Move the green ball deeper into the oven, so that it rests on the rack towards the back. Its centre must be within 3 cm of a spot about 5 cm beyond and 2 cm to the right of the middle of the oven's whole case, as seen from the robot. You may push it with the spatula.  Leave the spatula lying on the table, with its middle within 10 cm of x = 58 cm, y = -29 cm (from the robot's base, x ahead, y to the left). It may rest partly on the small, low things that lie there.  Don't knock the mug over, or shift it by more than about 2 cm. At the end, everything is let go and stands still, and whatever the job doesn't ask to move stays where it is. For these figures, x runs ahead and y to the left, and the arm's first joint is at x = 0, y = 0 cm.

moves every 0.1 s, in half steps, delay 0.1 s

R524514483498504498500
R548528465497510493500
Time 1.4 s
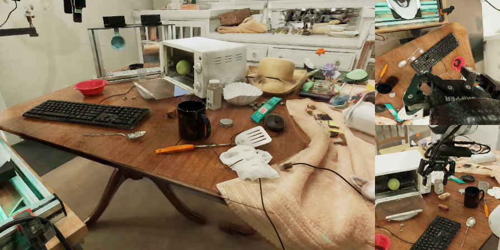C527 R416505432474596511441475577084e362415331

R582546442496516489500
R608558425495522485500
R620566415495524485500
R623568411495524483500
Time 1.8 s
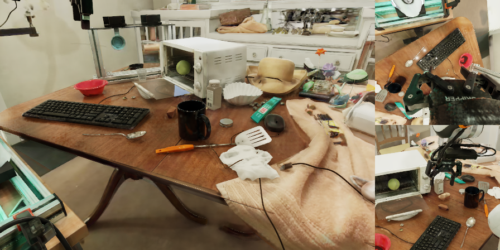C527 R428512423480597511447480583084e361414333

R623570411495522483500
R622570413495522483500
R622570413494522482500
R623570411494522482500
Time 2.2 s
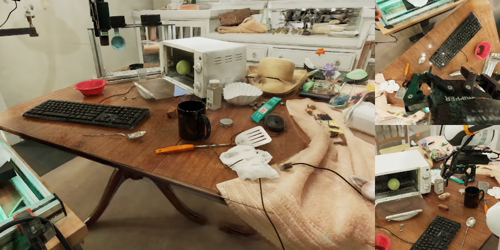C527 R446522411490599511458486589084e363413337

R623570411494522482500
R623570411493520484500
R623570409493520484500
R625570410493520484500
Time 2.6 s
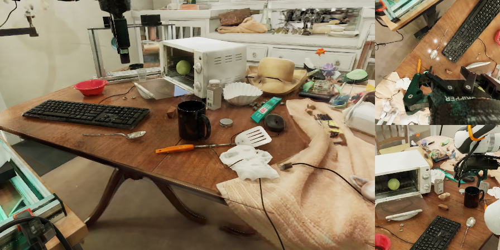C527 R461530400498600509467491594084e369411342

R627570410491522484500
R629570411491522484500
R626564416491520486500
R621560421493518486500
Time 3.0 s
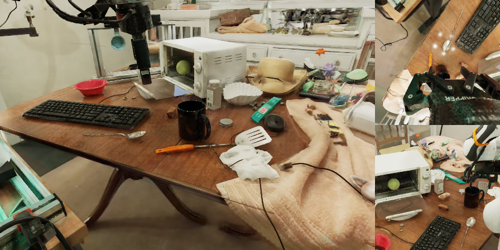C527 R479541386508600506479496598084e381410350

R603550436492514490500
R586540449494512491500
R560524468495506495500
R541510480497502495500
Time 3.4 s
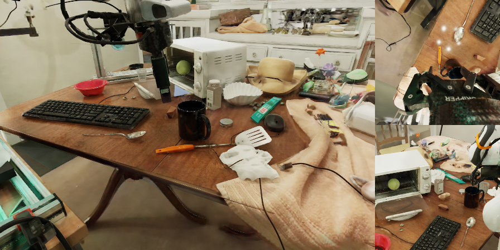C527 R489548379512599503486498599084e392411354

R527500489
R520496492
R516494491
R516496491
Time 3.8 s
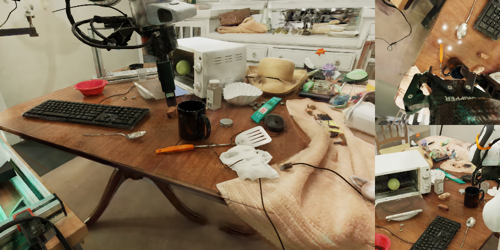C527 R491549378512599502487499599084e395412356

R514496491
R510498492
R505500495
hold
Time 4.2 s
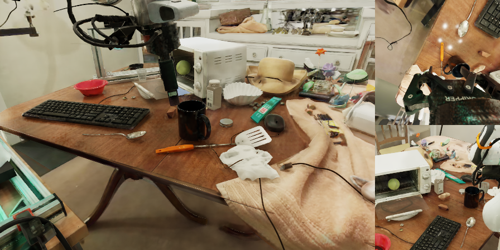C527 R493548377513599502488499599084e395412356

hold
hold
hold
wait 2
R500530502500498500479
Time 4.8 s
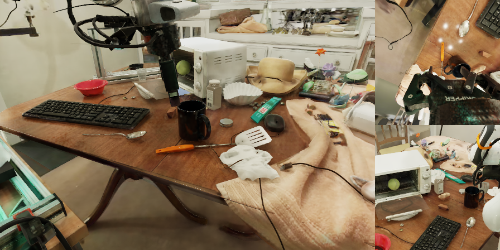C527 R493549377514599502487500599084e396412356

R498562500500498500479
R498594500500496500460
R494616501500498502469
R491618504500498502474
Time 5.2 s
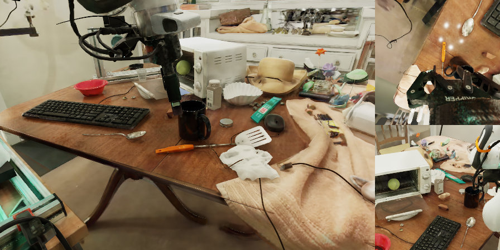C527 R494558376514599502485500599055e403414359

R491612506500498502482
R494594507502500502491
R499578506
R504548503
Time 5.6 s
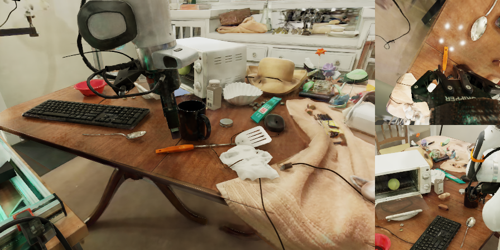C527 R492571376513599501483501599037e413419365

R507526504
R505508503
R505500505
R501498506
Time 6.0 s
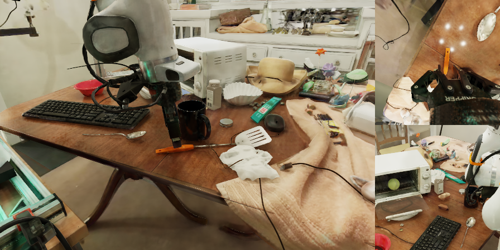C527 R493576376513599501483501599037e418422367

R499498506
R499498504
hold
hold
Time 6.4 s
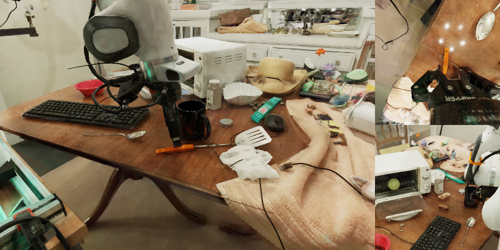C527 R493576377513599502484500599037e418422367

hold
hold
hold
R498514502
R498528500
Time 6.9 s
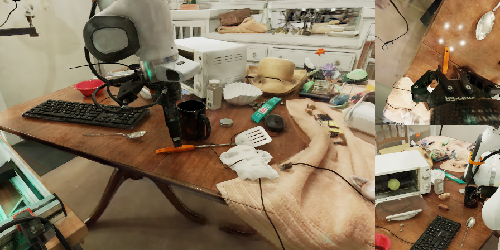C527 R493576376513599502484500599037e419422367

R496536499
R496538497
R498536498
R502532498
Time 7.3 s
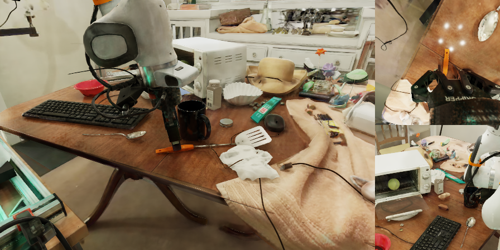C527 R492580377513599503484500599037e421424367

R504522499
R504516499
R504510499
R504508501
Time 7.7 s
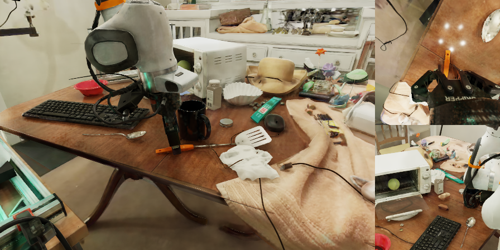C527 R492582376513599502484500599037e423425367

R502506500
R502506500
R502506500
R502506500
R500504500
hold
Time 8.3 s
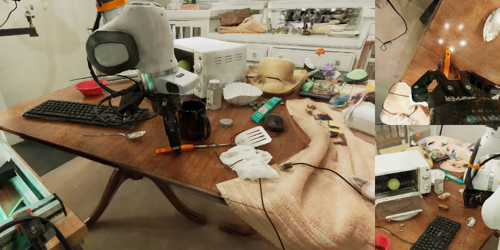C527 R493583376513599502484500599037e424426367

hold
hold
hold
R500498500500498500463
R500498500500498500463
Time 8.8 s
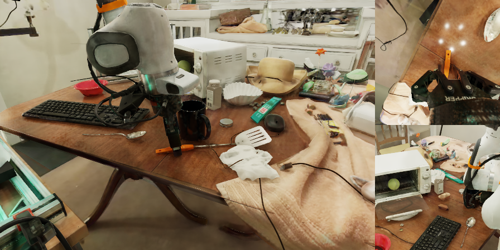C527 R493583376513599502484500599036e424426367

R500498500500498500466
R500498500500500500475
R498500498500500500481
R498500498500500500481
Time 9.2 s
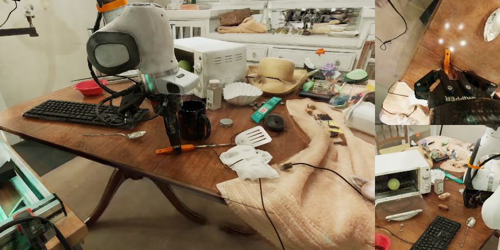C527 R493583376513599502484500599019e424426367

R498500498500500500481
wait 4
R498486500
R498472498
R498460498
R497448495
R493454496
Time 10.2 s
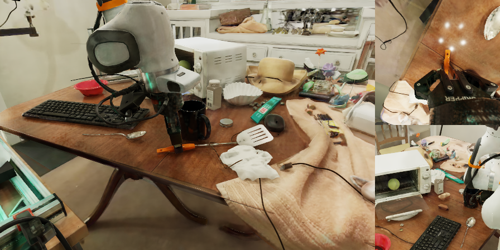C527 R494581376514599502484500599019e423425367

R486464499
R484476501
R481484502
R484488501
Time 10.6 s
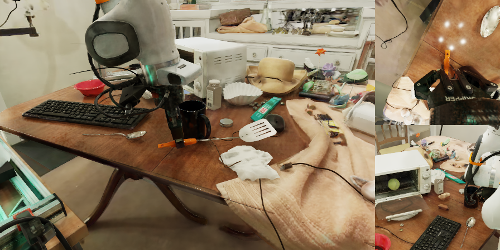C527 R495578376515599503484499599019e420423366

R485488501
R487488501
R491490502
R495494503
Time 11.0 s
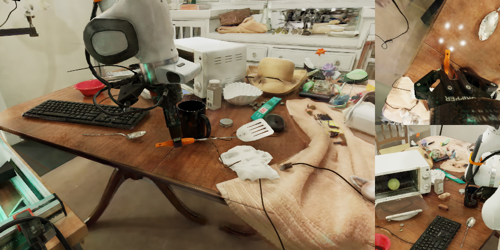C527 R493577376513599502483500598019e419422366

hold
hold
hold
R502504498
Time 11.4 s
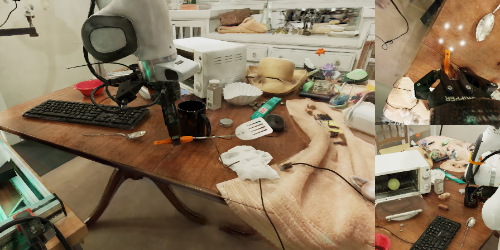C527 R492576376513599502484500599019e418422366

R502504498
R502504498
R502504498
R502504498
R502504498
R502504498
R502504498
R502504498
hold
R504502499
R504500499
R506500501
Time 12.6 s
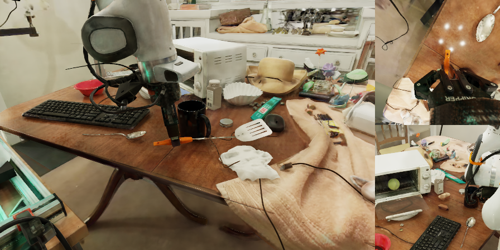C527 R492576376513599502484500599019e418422367

R506498501
R501494504495510503490
R494490507491522506490
R492482511489522512490
R488476518490520518490
R491464514490510527490
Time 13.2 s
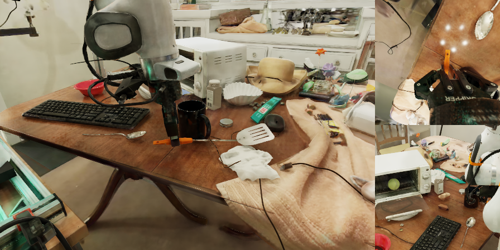C527 R491576376508600497493504600019e417422369

R494450507491504531490
R500438502492498537490
R502434498492494539490
R502438498494490540490
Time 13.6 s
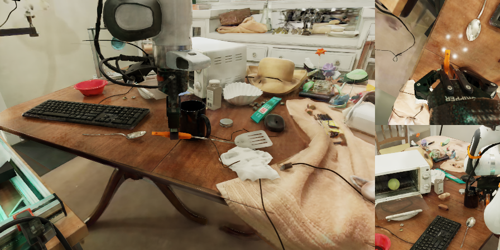C527 R491571376494600493493507600019e415421370

R505444497494486538490
R504454489497476534490
R506466481500468531490
R508478471503460525490
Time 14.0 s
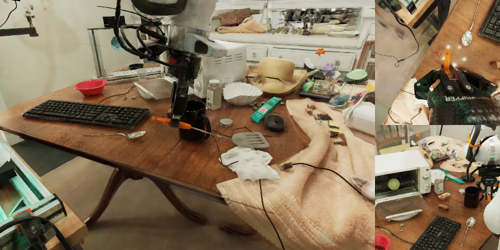C527 R492561375476596489484508598019e416421369

R509486467506454522490
R511494468507450516490
R511500470508448510490
R514506470511446506490
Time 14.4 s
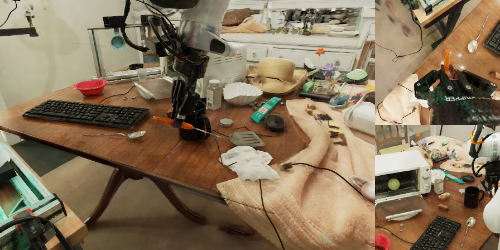C527 R493560369472595485466505594019e418422369

R516510473513444505490
R524514472514444501490
R528516473517444497490
R525518479517452495490
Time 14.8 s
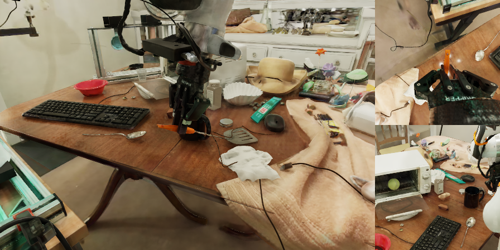C527 R496561362475595483441499581019e420423367

R519518486517460495490
R515518489517464495490
R511516494517468495490
R506514501515476497490
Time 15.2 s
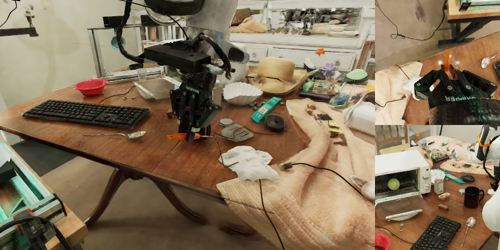C527 R500563358479597485428495569019e421424366

R503514507515480495490
R504516511515482495490
R503518513518482494490
R504520511518482494490
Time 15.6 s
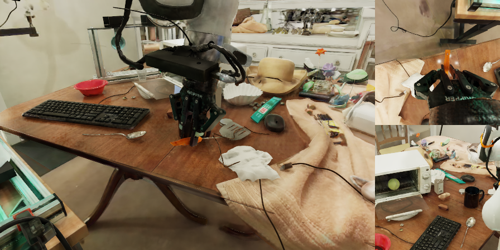C527 R501565356482597487423494564019e422424364

R504520509520482494490
R500516510515486495490
R499510512511490496490
R497506516509494496490
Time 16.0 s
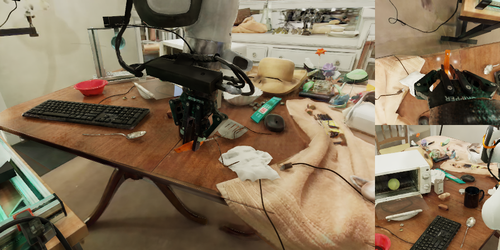C527 R502567355484598491419492558019e423424363

R496504520509494496490
R496502520507496497490
R494502517507496497490
R495500513507496497490
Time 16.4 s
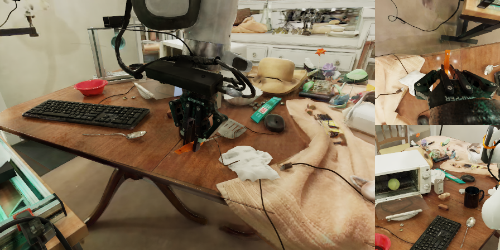C527 R502567356485599493418492557019e423424363

R496498509
R497496504
R498494502
R498492502
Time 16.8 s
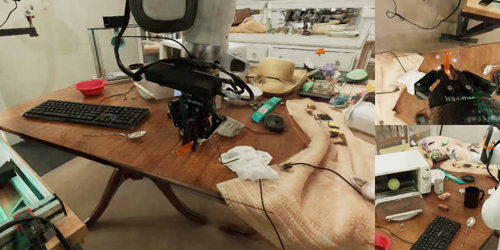C527 R502568357486599495417491556019e423424363

R498494502
hold
hold
hold
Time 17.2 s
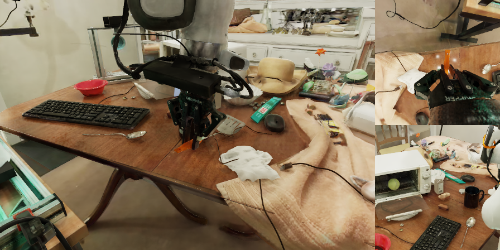C527 R502567357486599495417491556019e422424362

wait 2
R502504492
R503506486500504500490
R504506480
R507508475500504498490
R507508475
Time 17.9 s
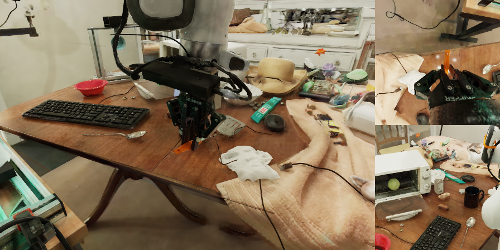C527 R502567356486599496418491557019e422423362

R509508475
R510498482493498505490
R513488486486496509490
R517478489481492512490
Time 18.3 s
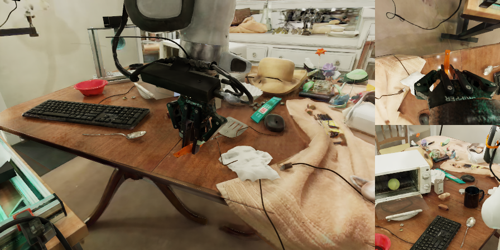C527 R502567353486599495418491557019e422423361

R520470492476490515490
R518472494478492518490
R513478495480494518490
R508488493483498513490
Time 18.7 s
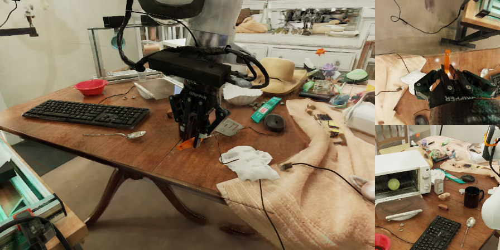C527 R502563354481598489415490552019e422423362

R504498491486502509490
R498502491486504507490
R495502493489504506490
R493502494489504504490
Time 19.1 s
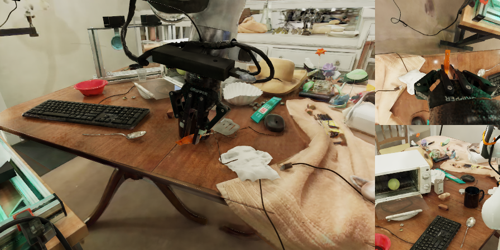C527 R502562355478597487415488551019e422424363

R489502496490506500490
R484504497490506500490
R487502495490506498490
R491500494492504498490
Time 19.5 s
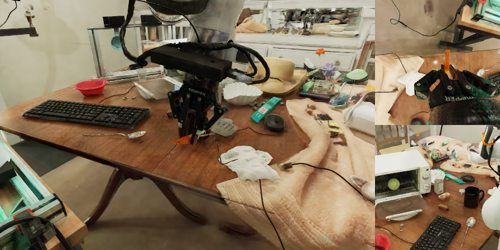C527 R500563355478597487415488552019e422424363

R495498495492502498490
R497496493492502498490
R499496494492502498490
R499496494492502498490
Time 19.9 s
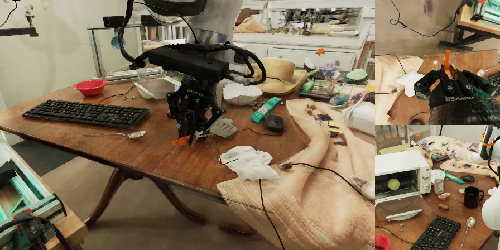C527 R500563355478596486416488552019e422424363

R499496496494502499490
R501496496
R501498496
hold
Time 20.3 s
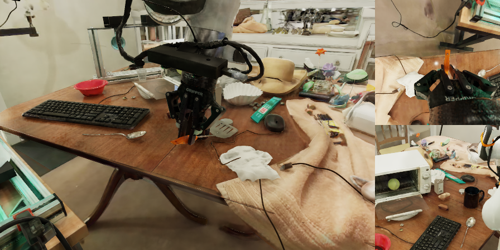C527 R500562355478596484416490553019e421423364

hold
hold
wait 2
R504468499498504498490
R507436495499508496490
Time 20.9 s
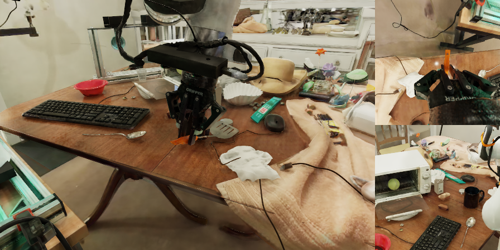C527 R500562354478596484416490553019e420422363

R496394507497516493490
R481364521497524493490
R455360550497534493490
R431366573497540495490
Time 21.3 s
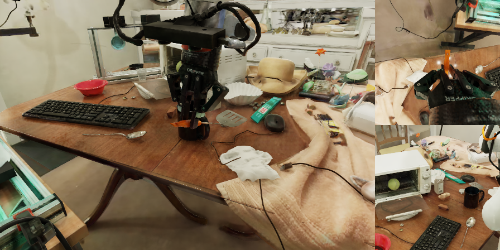C527 R501550355481597484420495560019e414419361

R411388592496542497490
R401406600496540497490
R395428609496532499490
R393444612496524499490
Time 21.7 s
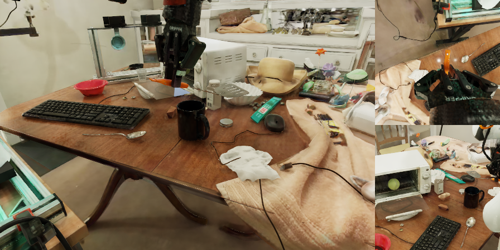C527 R489532371481597487436498577019e397413357

R392462616498516502490
R394474617498512502490
R395486619500508502490
R394494623
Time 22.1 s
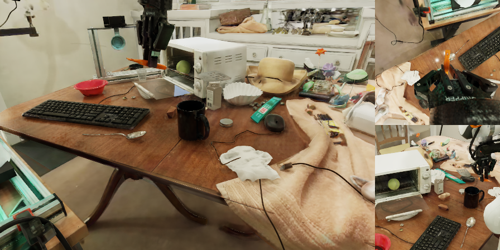C527 R475527389482597486441501581019e388411354

R396500625503502505490
R398504628503498505490
R399508628
R403510629503498505490
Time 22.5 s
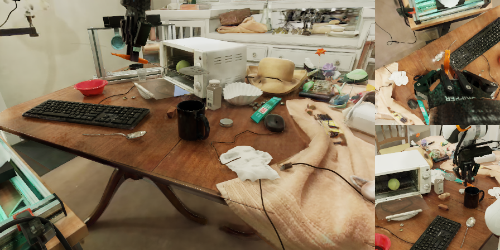C527 R462528405482597486440501580019e384410354

R407512632
R411512632504498503490
R416514638
R419518642
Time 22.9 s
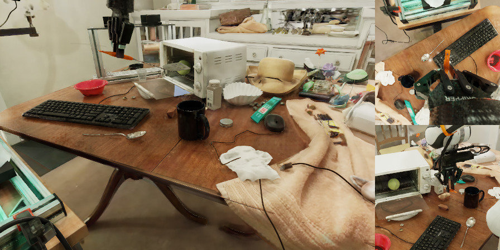C527 R446529425483597486439501579019e383410357

R424518648501504504490
R431516655501508504490
R440514659501512504490
R445512662501514504490
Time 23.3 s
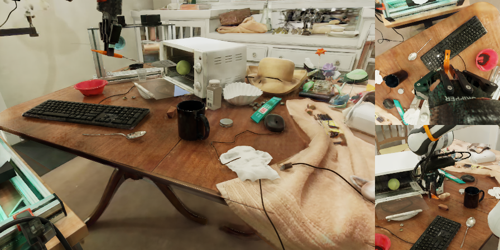C527 R434531443484598486440501580019e385411364

R468514651499514506490
R487516638499512506490
R517518612498508508490
R539518588498506508490
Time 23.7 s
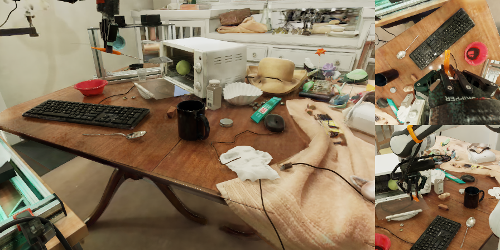C527 R429531459485598488444502583019e389413372

R536516561498504508490
R527512538496502507490
R513506523496500507490
R507502516496500507490
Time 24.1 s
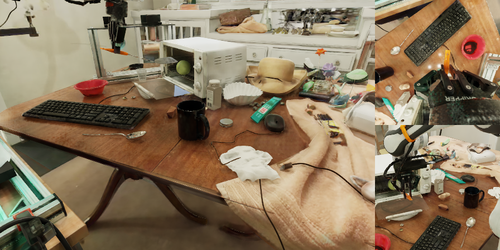C527 R433534467483598489446500584019e394416378

R504500511497500505490
R502500509497500505490
R502500509497500505490
R501502506
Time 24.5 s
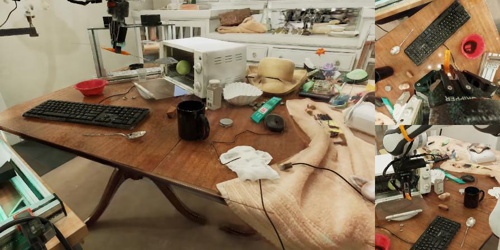C527 R434533468483598488446501584019e394416379

R499502506
R497502505
R495500503
R496498501
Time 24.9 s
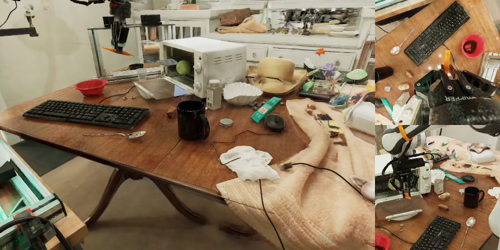C527 R435534468481597487446501584019e396417381

R496498499
R496498497
R498498498
R498498498
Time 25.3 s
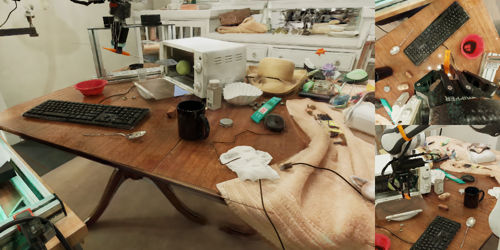C527 R434534469481597487446501584019e396417381

R498498498
R498498498
R499498496
R499498496
R499498496
R499498496
R499498496
R499500496
R499500496
R499502496
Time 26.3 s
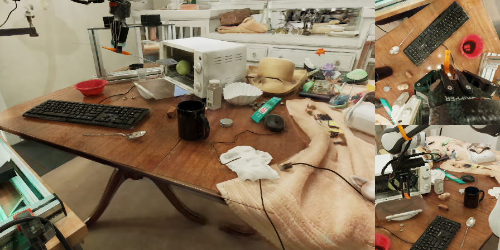C527 R434533469481597487446500584019e396417381

R499502496
hold
hold
hold
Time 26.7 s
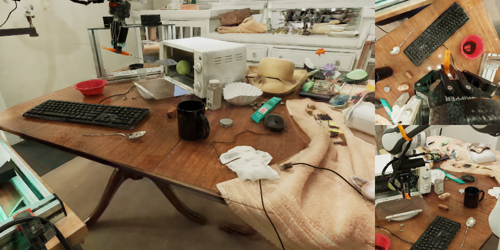C527 R434534468481597487446500584019e396417381

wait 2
R515506528494500489490
R530514553488500479490
R543514578488500479490
R548516600491502484490
R540526584491502492490
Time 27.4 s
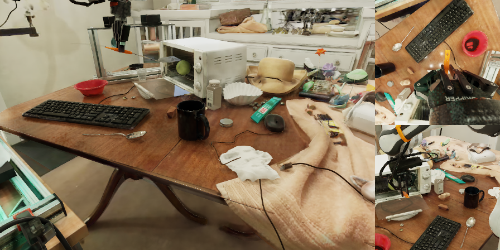C527 R437533472487598485445505583019e397419383

R531536558493504494490
R523536536493504496490
R516532522493504494490
R520528521493504494490
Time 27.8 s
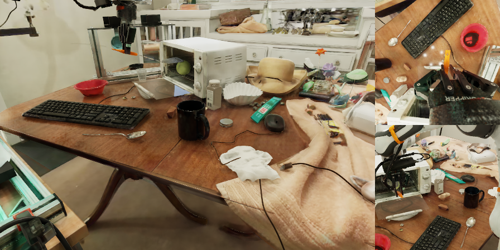C527 R440537479487598484444506583019e401423390

R528526522495504493490
R545526528495504493490
R563528532495504493490
R574526536495504495490
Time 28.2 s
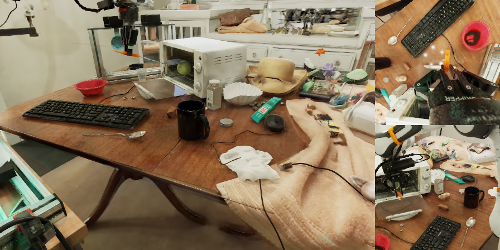C527 R442538480488598484444507583019e402424391

R580524537495504497490
R580520537495502497490
R580518537
R580518537495498497490
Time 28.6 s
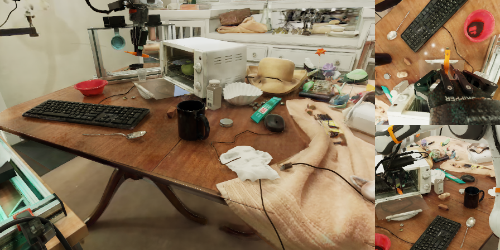C527 R452539484489598485447507584019e407429395

R580518535495498497490
R580518535494498499490
R580518535494498499490
R571516533494498499490
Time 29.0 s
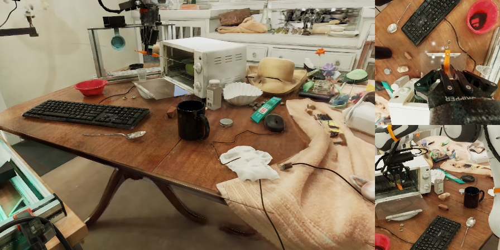C527 R461539486489598485447507584019e411433399

R563516530495498497490
R546516524495498497490
R535514520493498496490
R523512515493498496490
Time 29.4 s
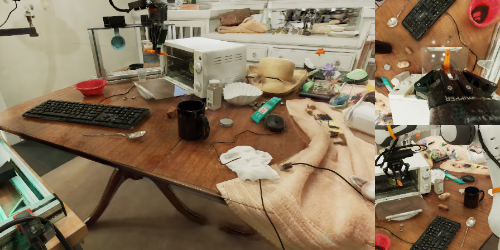C527 R468539489488598485447507585019e414437401

R518510512493496496490
R516504510495496497490
R514496509495498497490
R512490509495498497490
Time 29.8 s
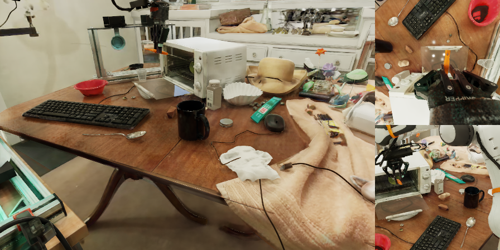C527 R469538490488598485447507584019e415439402

R513486507495498497490
R488490499495498497490
R467496491495498497490
R452500486495498497490
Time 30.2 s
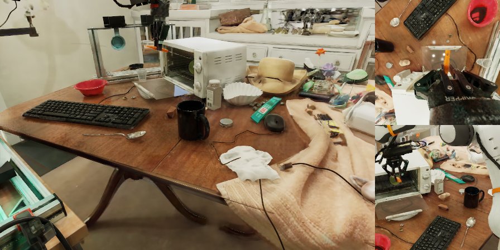C527 R469535490488598484446507584019e415438402

R456502487495498495490
R458506485495500495490
R464510486497502493490
R468514489497504493490
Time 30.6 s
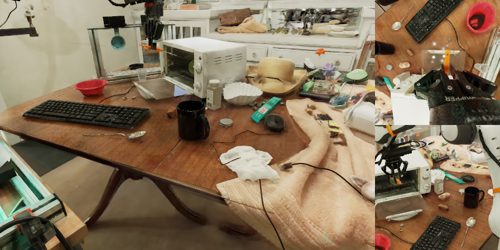C527 R463535488487598482444508583019e412436401

R469514491499504494490
R473514494499506494490
R475512495499506494490
R476512497499506494490
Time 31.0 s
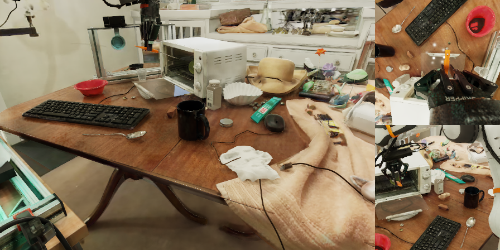C527 R459535486487598482444508582019e410433399

R476512499499506494490
R480510500499506494490
R485510503501506494490
R491508504501506494490
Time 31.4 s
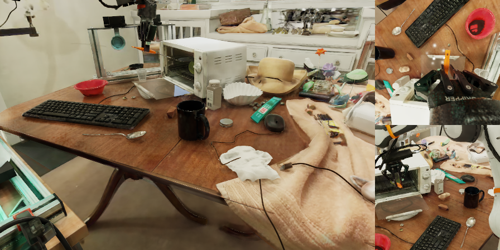C527 R457536485488597481444509582019e409432398

R493508505501506494490
R494508507501506494490
R494508507501506494490
R495508505499504496490
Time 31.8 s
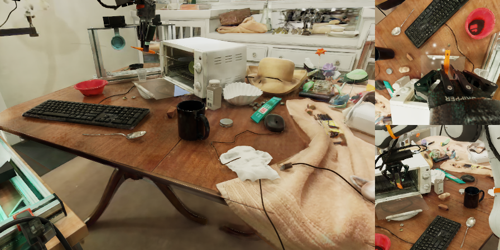C527 R456536485488598482445508583019e409431398

R497506504
hold
R506502499
R509500498
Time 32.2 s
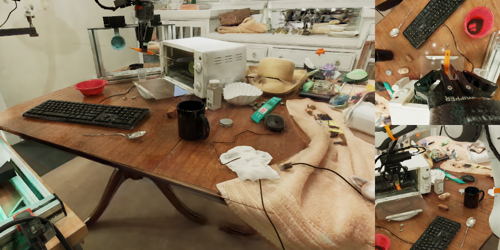C527 R455537486489598482446509584019e408431398

R509500498
R506500499
hold
hold
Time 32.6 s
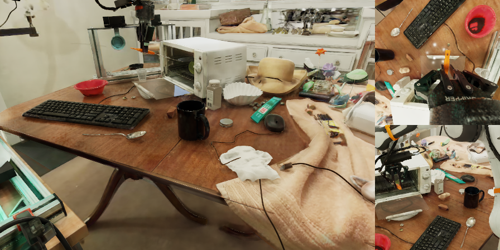C527 R456537486489598482446510584019e408431398

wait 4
R505506495
R507510487
R507514487
R502518490
R507522497
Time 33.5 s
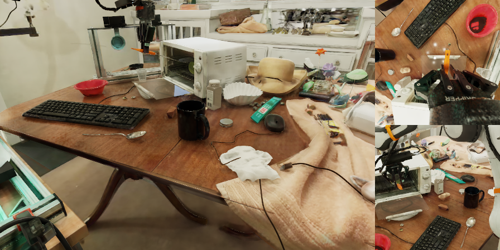C527 R457537484490598481447511584019e408431398

R514526503
R534528513
R550526523
R565520532
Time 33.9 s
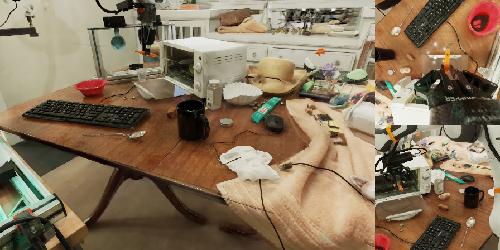C527 R459539485491598481447511584019e410433399

R572518538
R574514538501496504490
R574512536499496506490
R563510532499494506490
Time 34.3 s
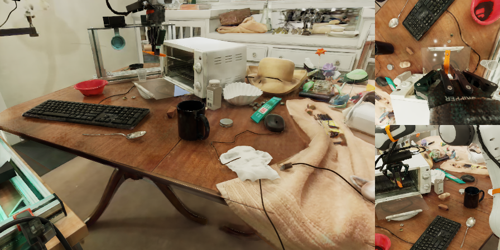C527 R468540489492598483448511585019e413438403

R554512526498494508490
R539510520498494508490
R526508514498496508490
R515504507496496507490
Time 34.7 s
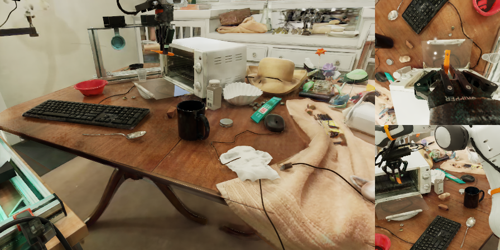C527 R475540493493598483448510585019e416444406

R508504502496496507490
R504496499496494507490
R502488498498494508490
R502482498499494506490
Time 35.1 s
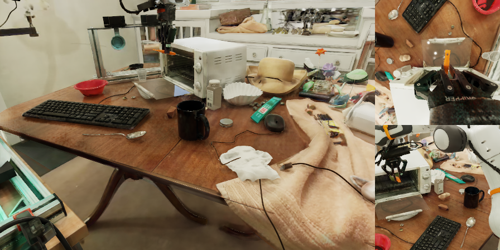C527 R477539494492598483448511585019e417446407

R502478498499496506490
R482478486499496506490
R466480477499496506490
R451482469499496506490
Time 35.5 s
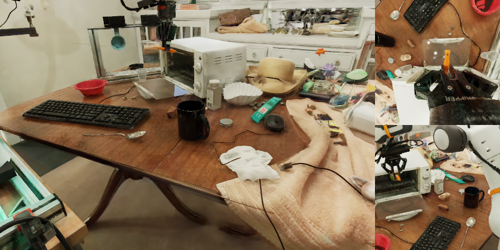C527 R477537494492598483448511585019e417445407

R453484470499496506490
R451490469499496506490
R455496472501498506490
R458502475
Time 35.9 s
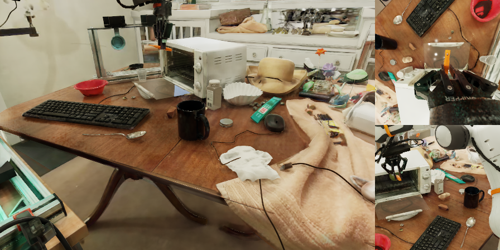C527 R472535491492598481447512584019e415441405

R462504478
R463504480
R463504482
R463502484
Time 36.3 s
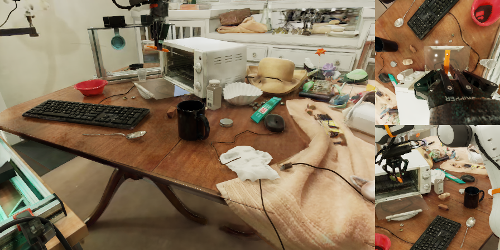C527 R469536489491598480446512583019e413438403

R464502486
R470500489
R475500493
R479498494
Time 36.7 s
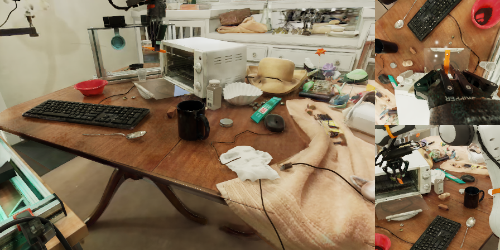C527 R467536487491598480445512583019e412437402

R482498496
R484498497
R490498498
R496500497
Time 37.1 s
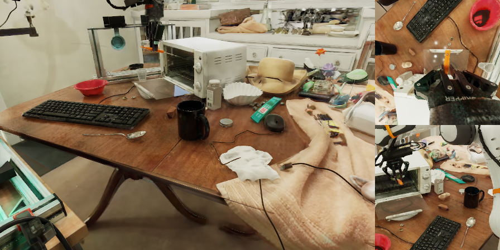C527 R465536487490598481446511583019e411435401

hold
hold
hold
hold
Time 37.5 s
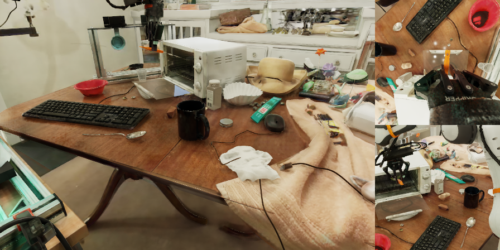C527 R465536486489598482446510584019e412435400

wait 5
R513502507
R526502512
R526514514
R522526513
R516530510
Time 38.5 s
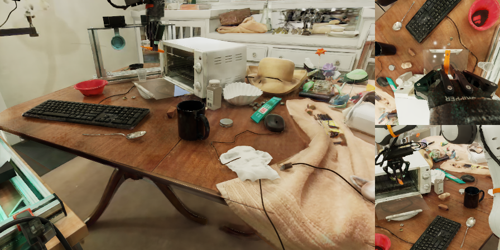C527 R466536487489598483447509584019e412435401

R512528509
R520526512
R526524514
R541524521
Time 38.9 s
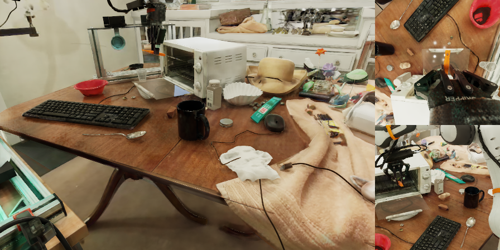C527 R467539487489598483447509584019e413437402

R552524525
R546522522
R545518520496494499490
R540514515496494501490
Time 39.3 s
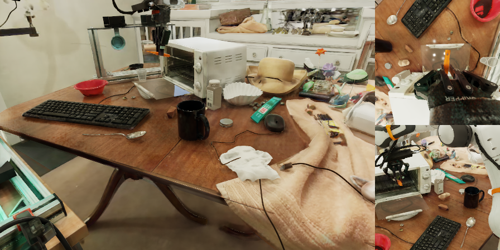C527 R472541491490598485449508585019e416441404

R532506511494494501490
R525502505494494501490
R520502500493494503490
R515500497493492503490
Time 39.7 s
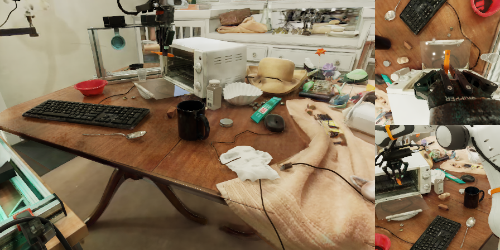C527 R475541493490598485449508586019e417444405

R513492497494492501490
R509484496494494501490
R509478496494494501490
R507474495494494501490
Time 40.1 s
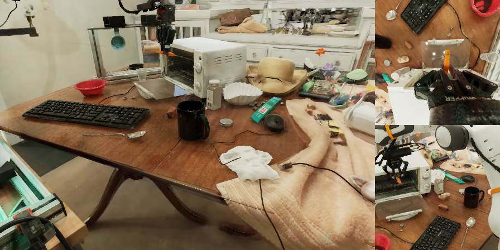C527 R475540493490598485448508585019e418444406

R507480495494494501490
R506486493494494501490
R506492493494494501490
R506494493494494501490
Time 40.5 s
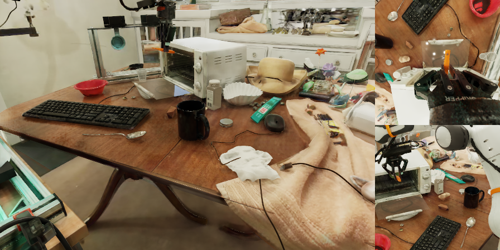C527 R476538493490598485449508585019e418444406

R506496493494494501490
R506496493494494501490
R507498495496494499490
R506500499
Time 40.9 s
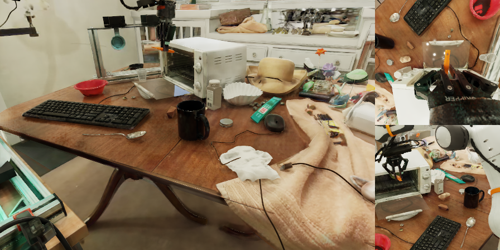C527 R476537492489598483447508585019e418444406

R506504501
R502504502
hold
hold
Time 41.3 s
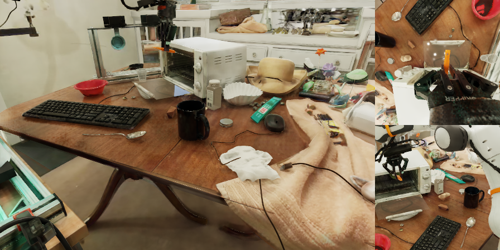C527 R476537492490598482446510584019e418445406

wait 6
R489494492
R479490485
R455482470
R432476455
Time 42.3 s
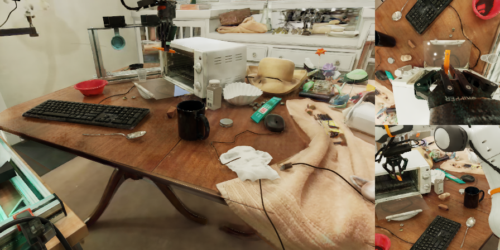C527 R476537492490598482446510583019e416443406

R410476440
R396480433
R376486419
R358490407504506501490
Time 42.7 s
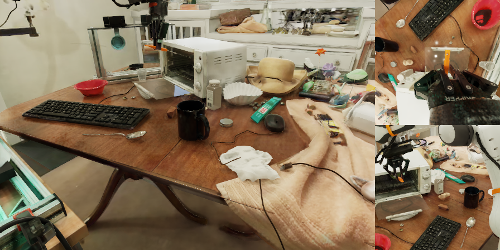C527 R467534487490598480444511582019e412436401

R346492396504506501490
R341492391504506499490
R342492387507506497490
R345492384507508495490
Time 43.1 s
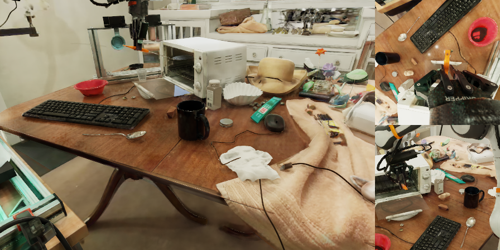C527 R449533476490597479443512581019e402424391

R390484371515506485490
R438476358524504472490
R495472350530506463490
R531470341532506456490
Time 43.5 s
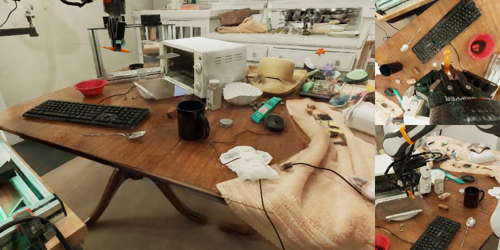C527 R435531462496599484443511582019e390415375

R564486342527516459490
R581502347522524464490
R592524362514534474490
R601540380508542481490
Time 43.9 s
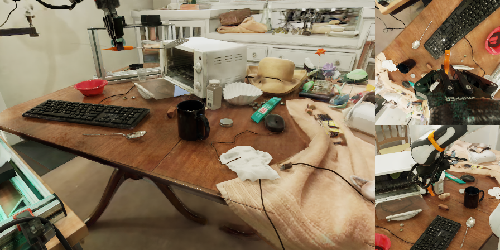C527 R446528441514599493450513586019e380410356

R606554402503544486490
R613566420500546490490
R614578444499540494490
R616590461501534496490
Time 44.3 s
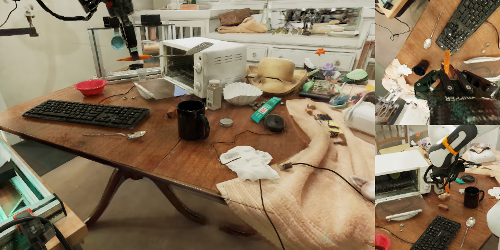C527 R462534425518598490470515594019e381410356

R617596486501524496490
R618600500501518496490
R618604515500512498490
R616608522502510498490
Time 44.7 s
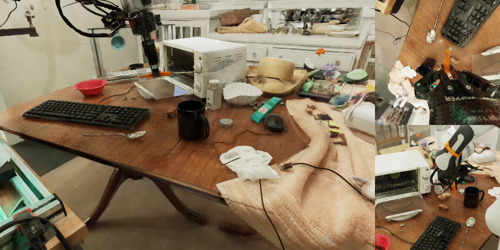C527 R478545420518597487480517597019e395413365

R607604527502506498490
R601600525503504496490
R581590523
R565582520
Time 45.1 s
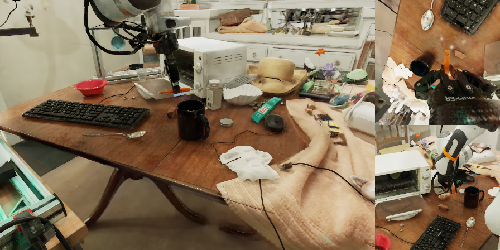C527 R494561422518597486482518597019e411421377

R544580515
R530578512504504499490
R516566510504504499490
R511554508505504497490
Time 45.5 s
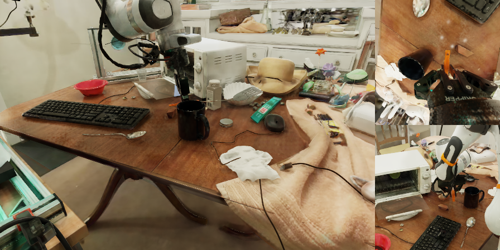C527 R499570423518597485482518597019e418427382

R509540508507504497490
R507532508507504497490
R505528507505504497490
R503526507505504497490
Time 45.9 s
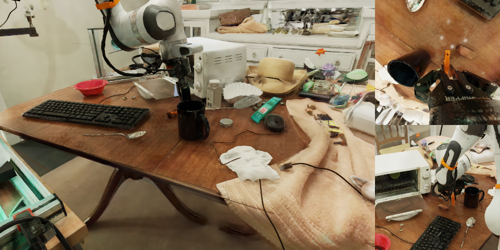C527 R499577423517597485482518597019e422431385

R501526506505504497490
R501528506505504497490
R500522508505504497490
R500514508505504495490
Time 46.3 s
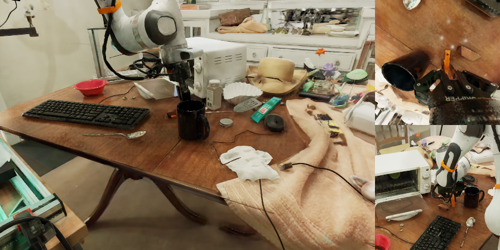C527 R500580423517597485482518597019e423433386

R500508508505504495490
R500504508505504495490
R498504508505504497490
R498504508505504497490
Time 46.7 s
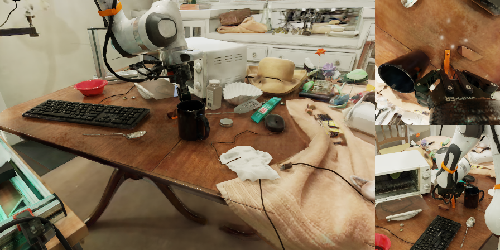C527 R500581424518597485482518597019e424433387

R497504505
R496504501
R496502499
R495500497
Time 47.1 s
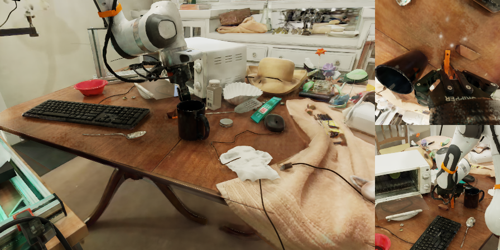C527 R500581425519597487484517597019e424434387

R495498497
R495498497
R495498497
R496496497
R498496500
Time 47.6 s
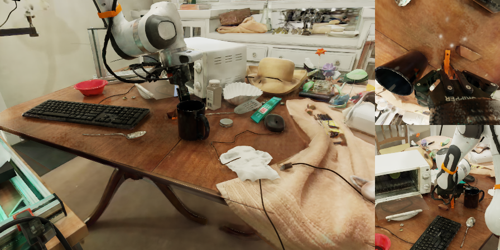C527 R500582424519597487484516597019e424434387

R498496500
R498494500
R498494500
R498496500
R498496498
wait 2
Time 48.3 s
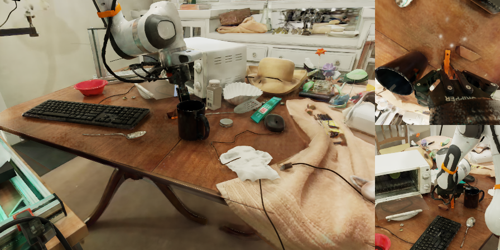C527 R500581424519597487484516597019e424434387

hold
hold
hold
R502500500500500500524
R502500500500500500524
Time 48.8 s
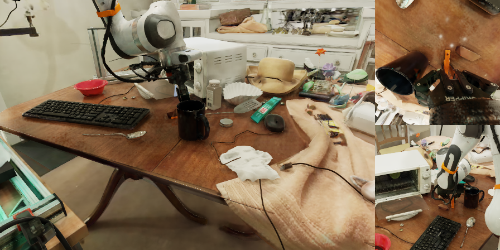C527 R500581424519597487484516597019e424433387

R502466500500500500524
R500432500500500500515
R497394495500500502507
R488368489
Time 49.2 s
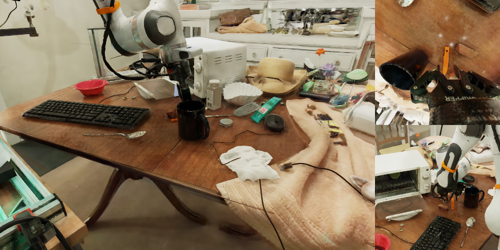C527 R501577425520597487485516598043e422431385

R478358487
R472360486499498506500
R472386486501496506500
R472412486501496506500
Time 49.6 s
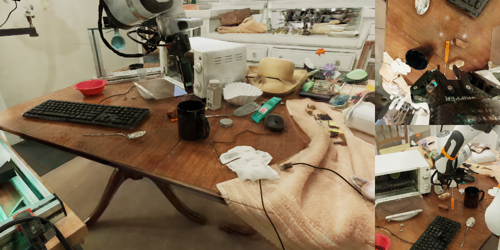C527 R501557424522597487486516598042e413422378

R476452487500496508500
R482480490498498508500
R485498495498498508500
R490506498498498508500
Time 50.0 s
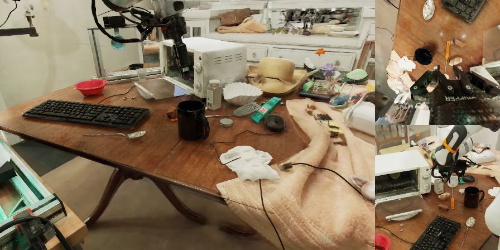C527 R499547423522597487485516598042e407418373

R492506500500498508500
R494506501500498508500
R496504501501498506500
hold
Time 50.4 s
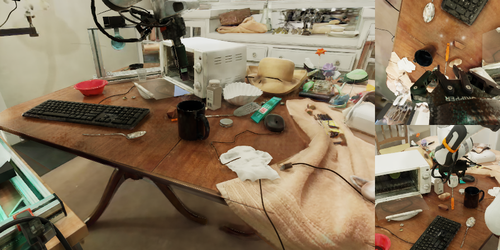C527 R498548422519597487484516598042e407418373

hold
R504500503
R505500503
R505500503
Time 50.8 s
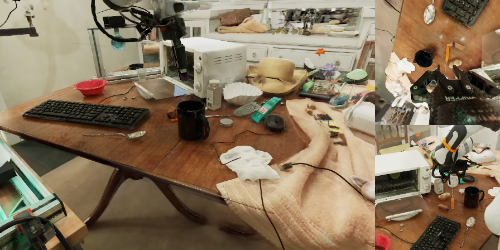C527 R498548422518598488484515597042e407418373

R505500503
R504500503
R504502501
R502504500
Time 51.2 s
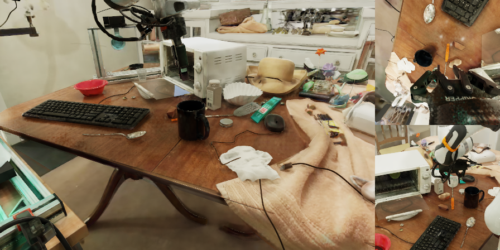C527 R498548422518598488484515597042e407418373

R502504500
hold
hold
hold
hold
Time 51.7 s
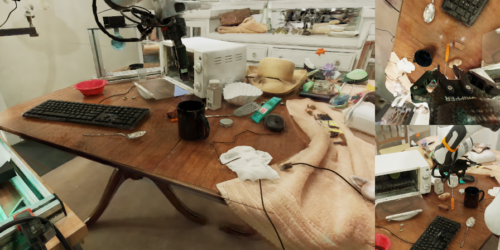C527 R498548422518598487484516597042e407418373

hold
hold
hold
hold
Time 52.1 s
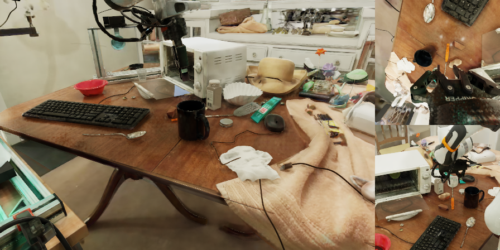C527 R498548423518598487484516597042e407418373

hold
hold
hold
hold
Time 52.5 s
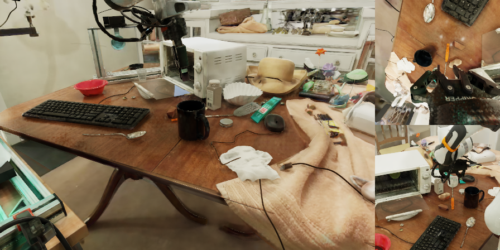C527 R498548423518598487484516597042e407418373

hold
hold
hold
hold
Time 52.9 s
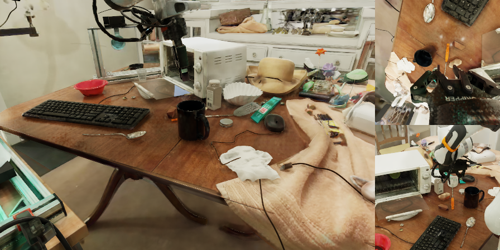C527 R498548423518598487484516597042e407418373

done
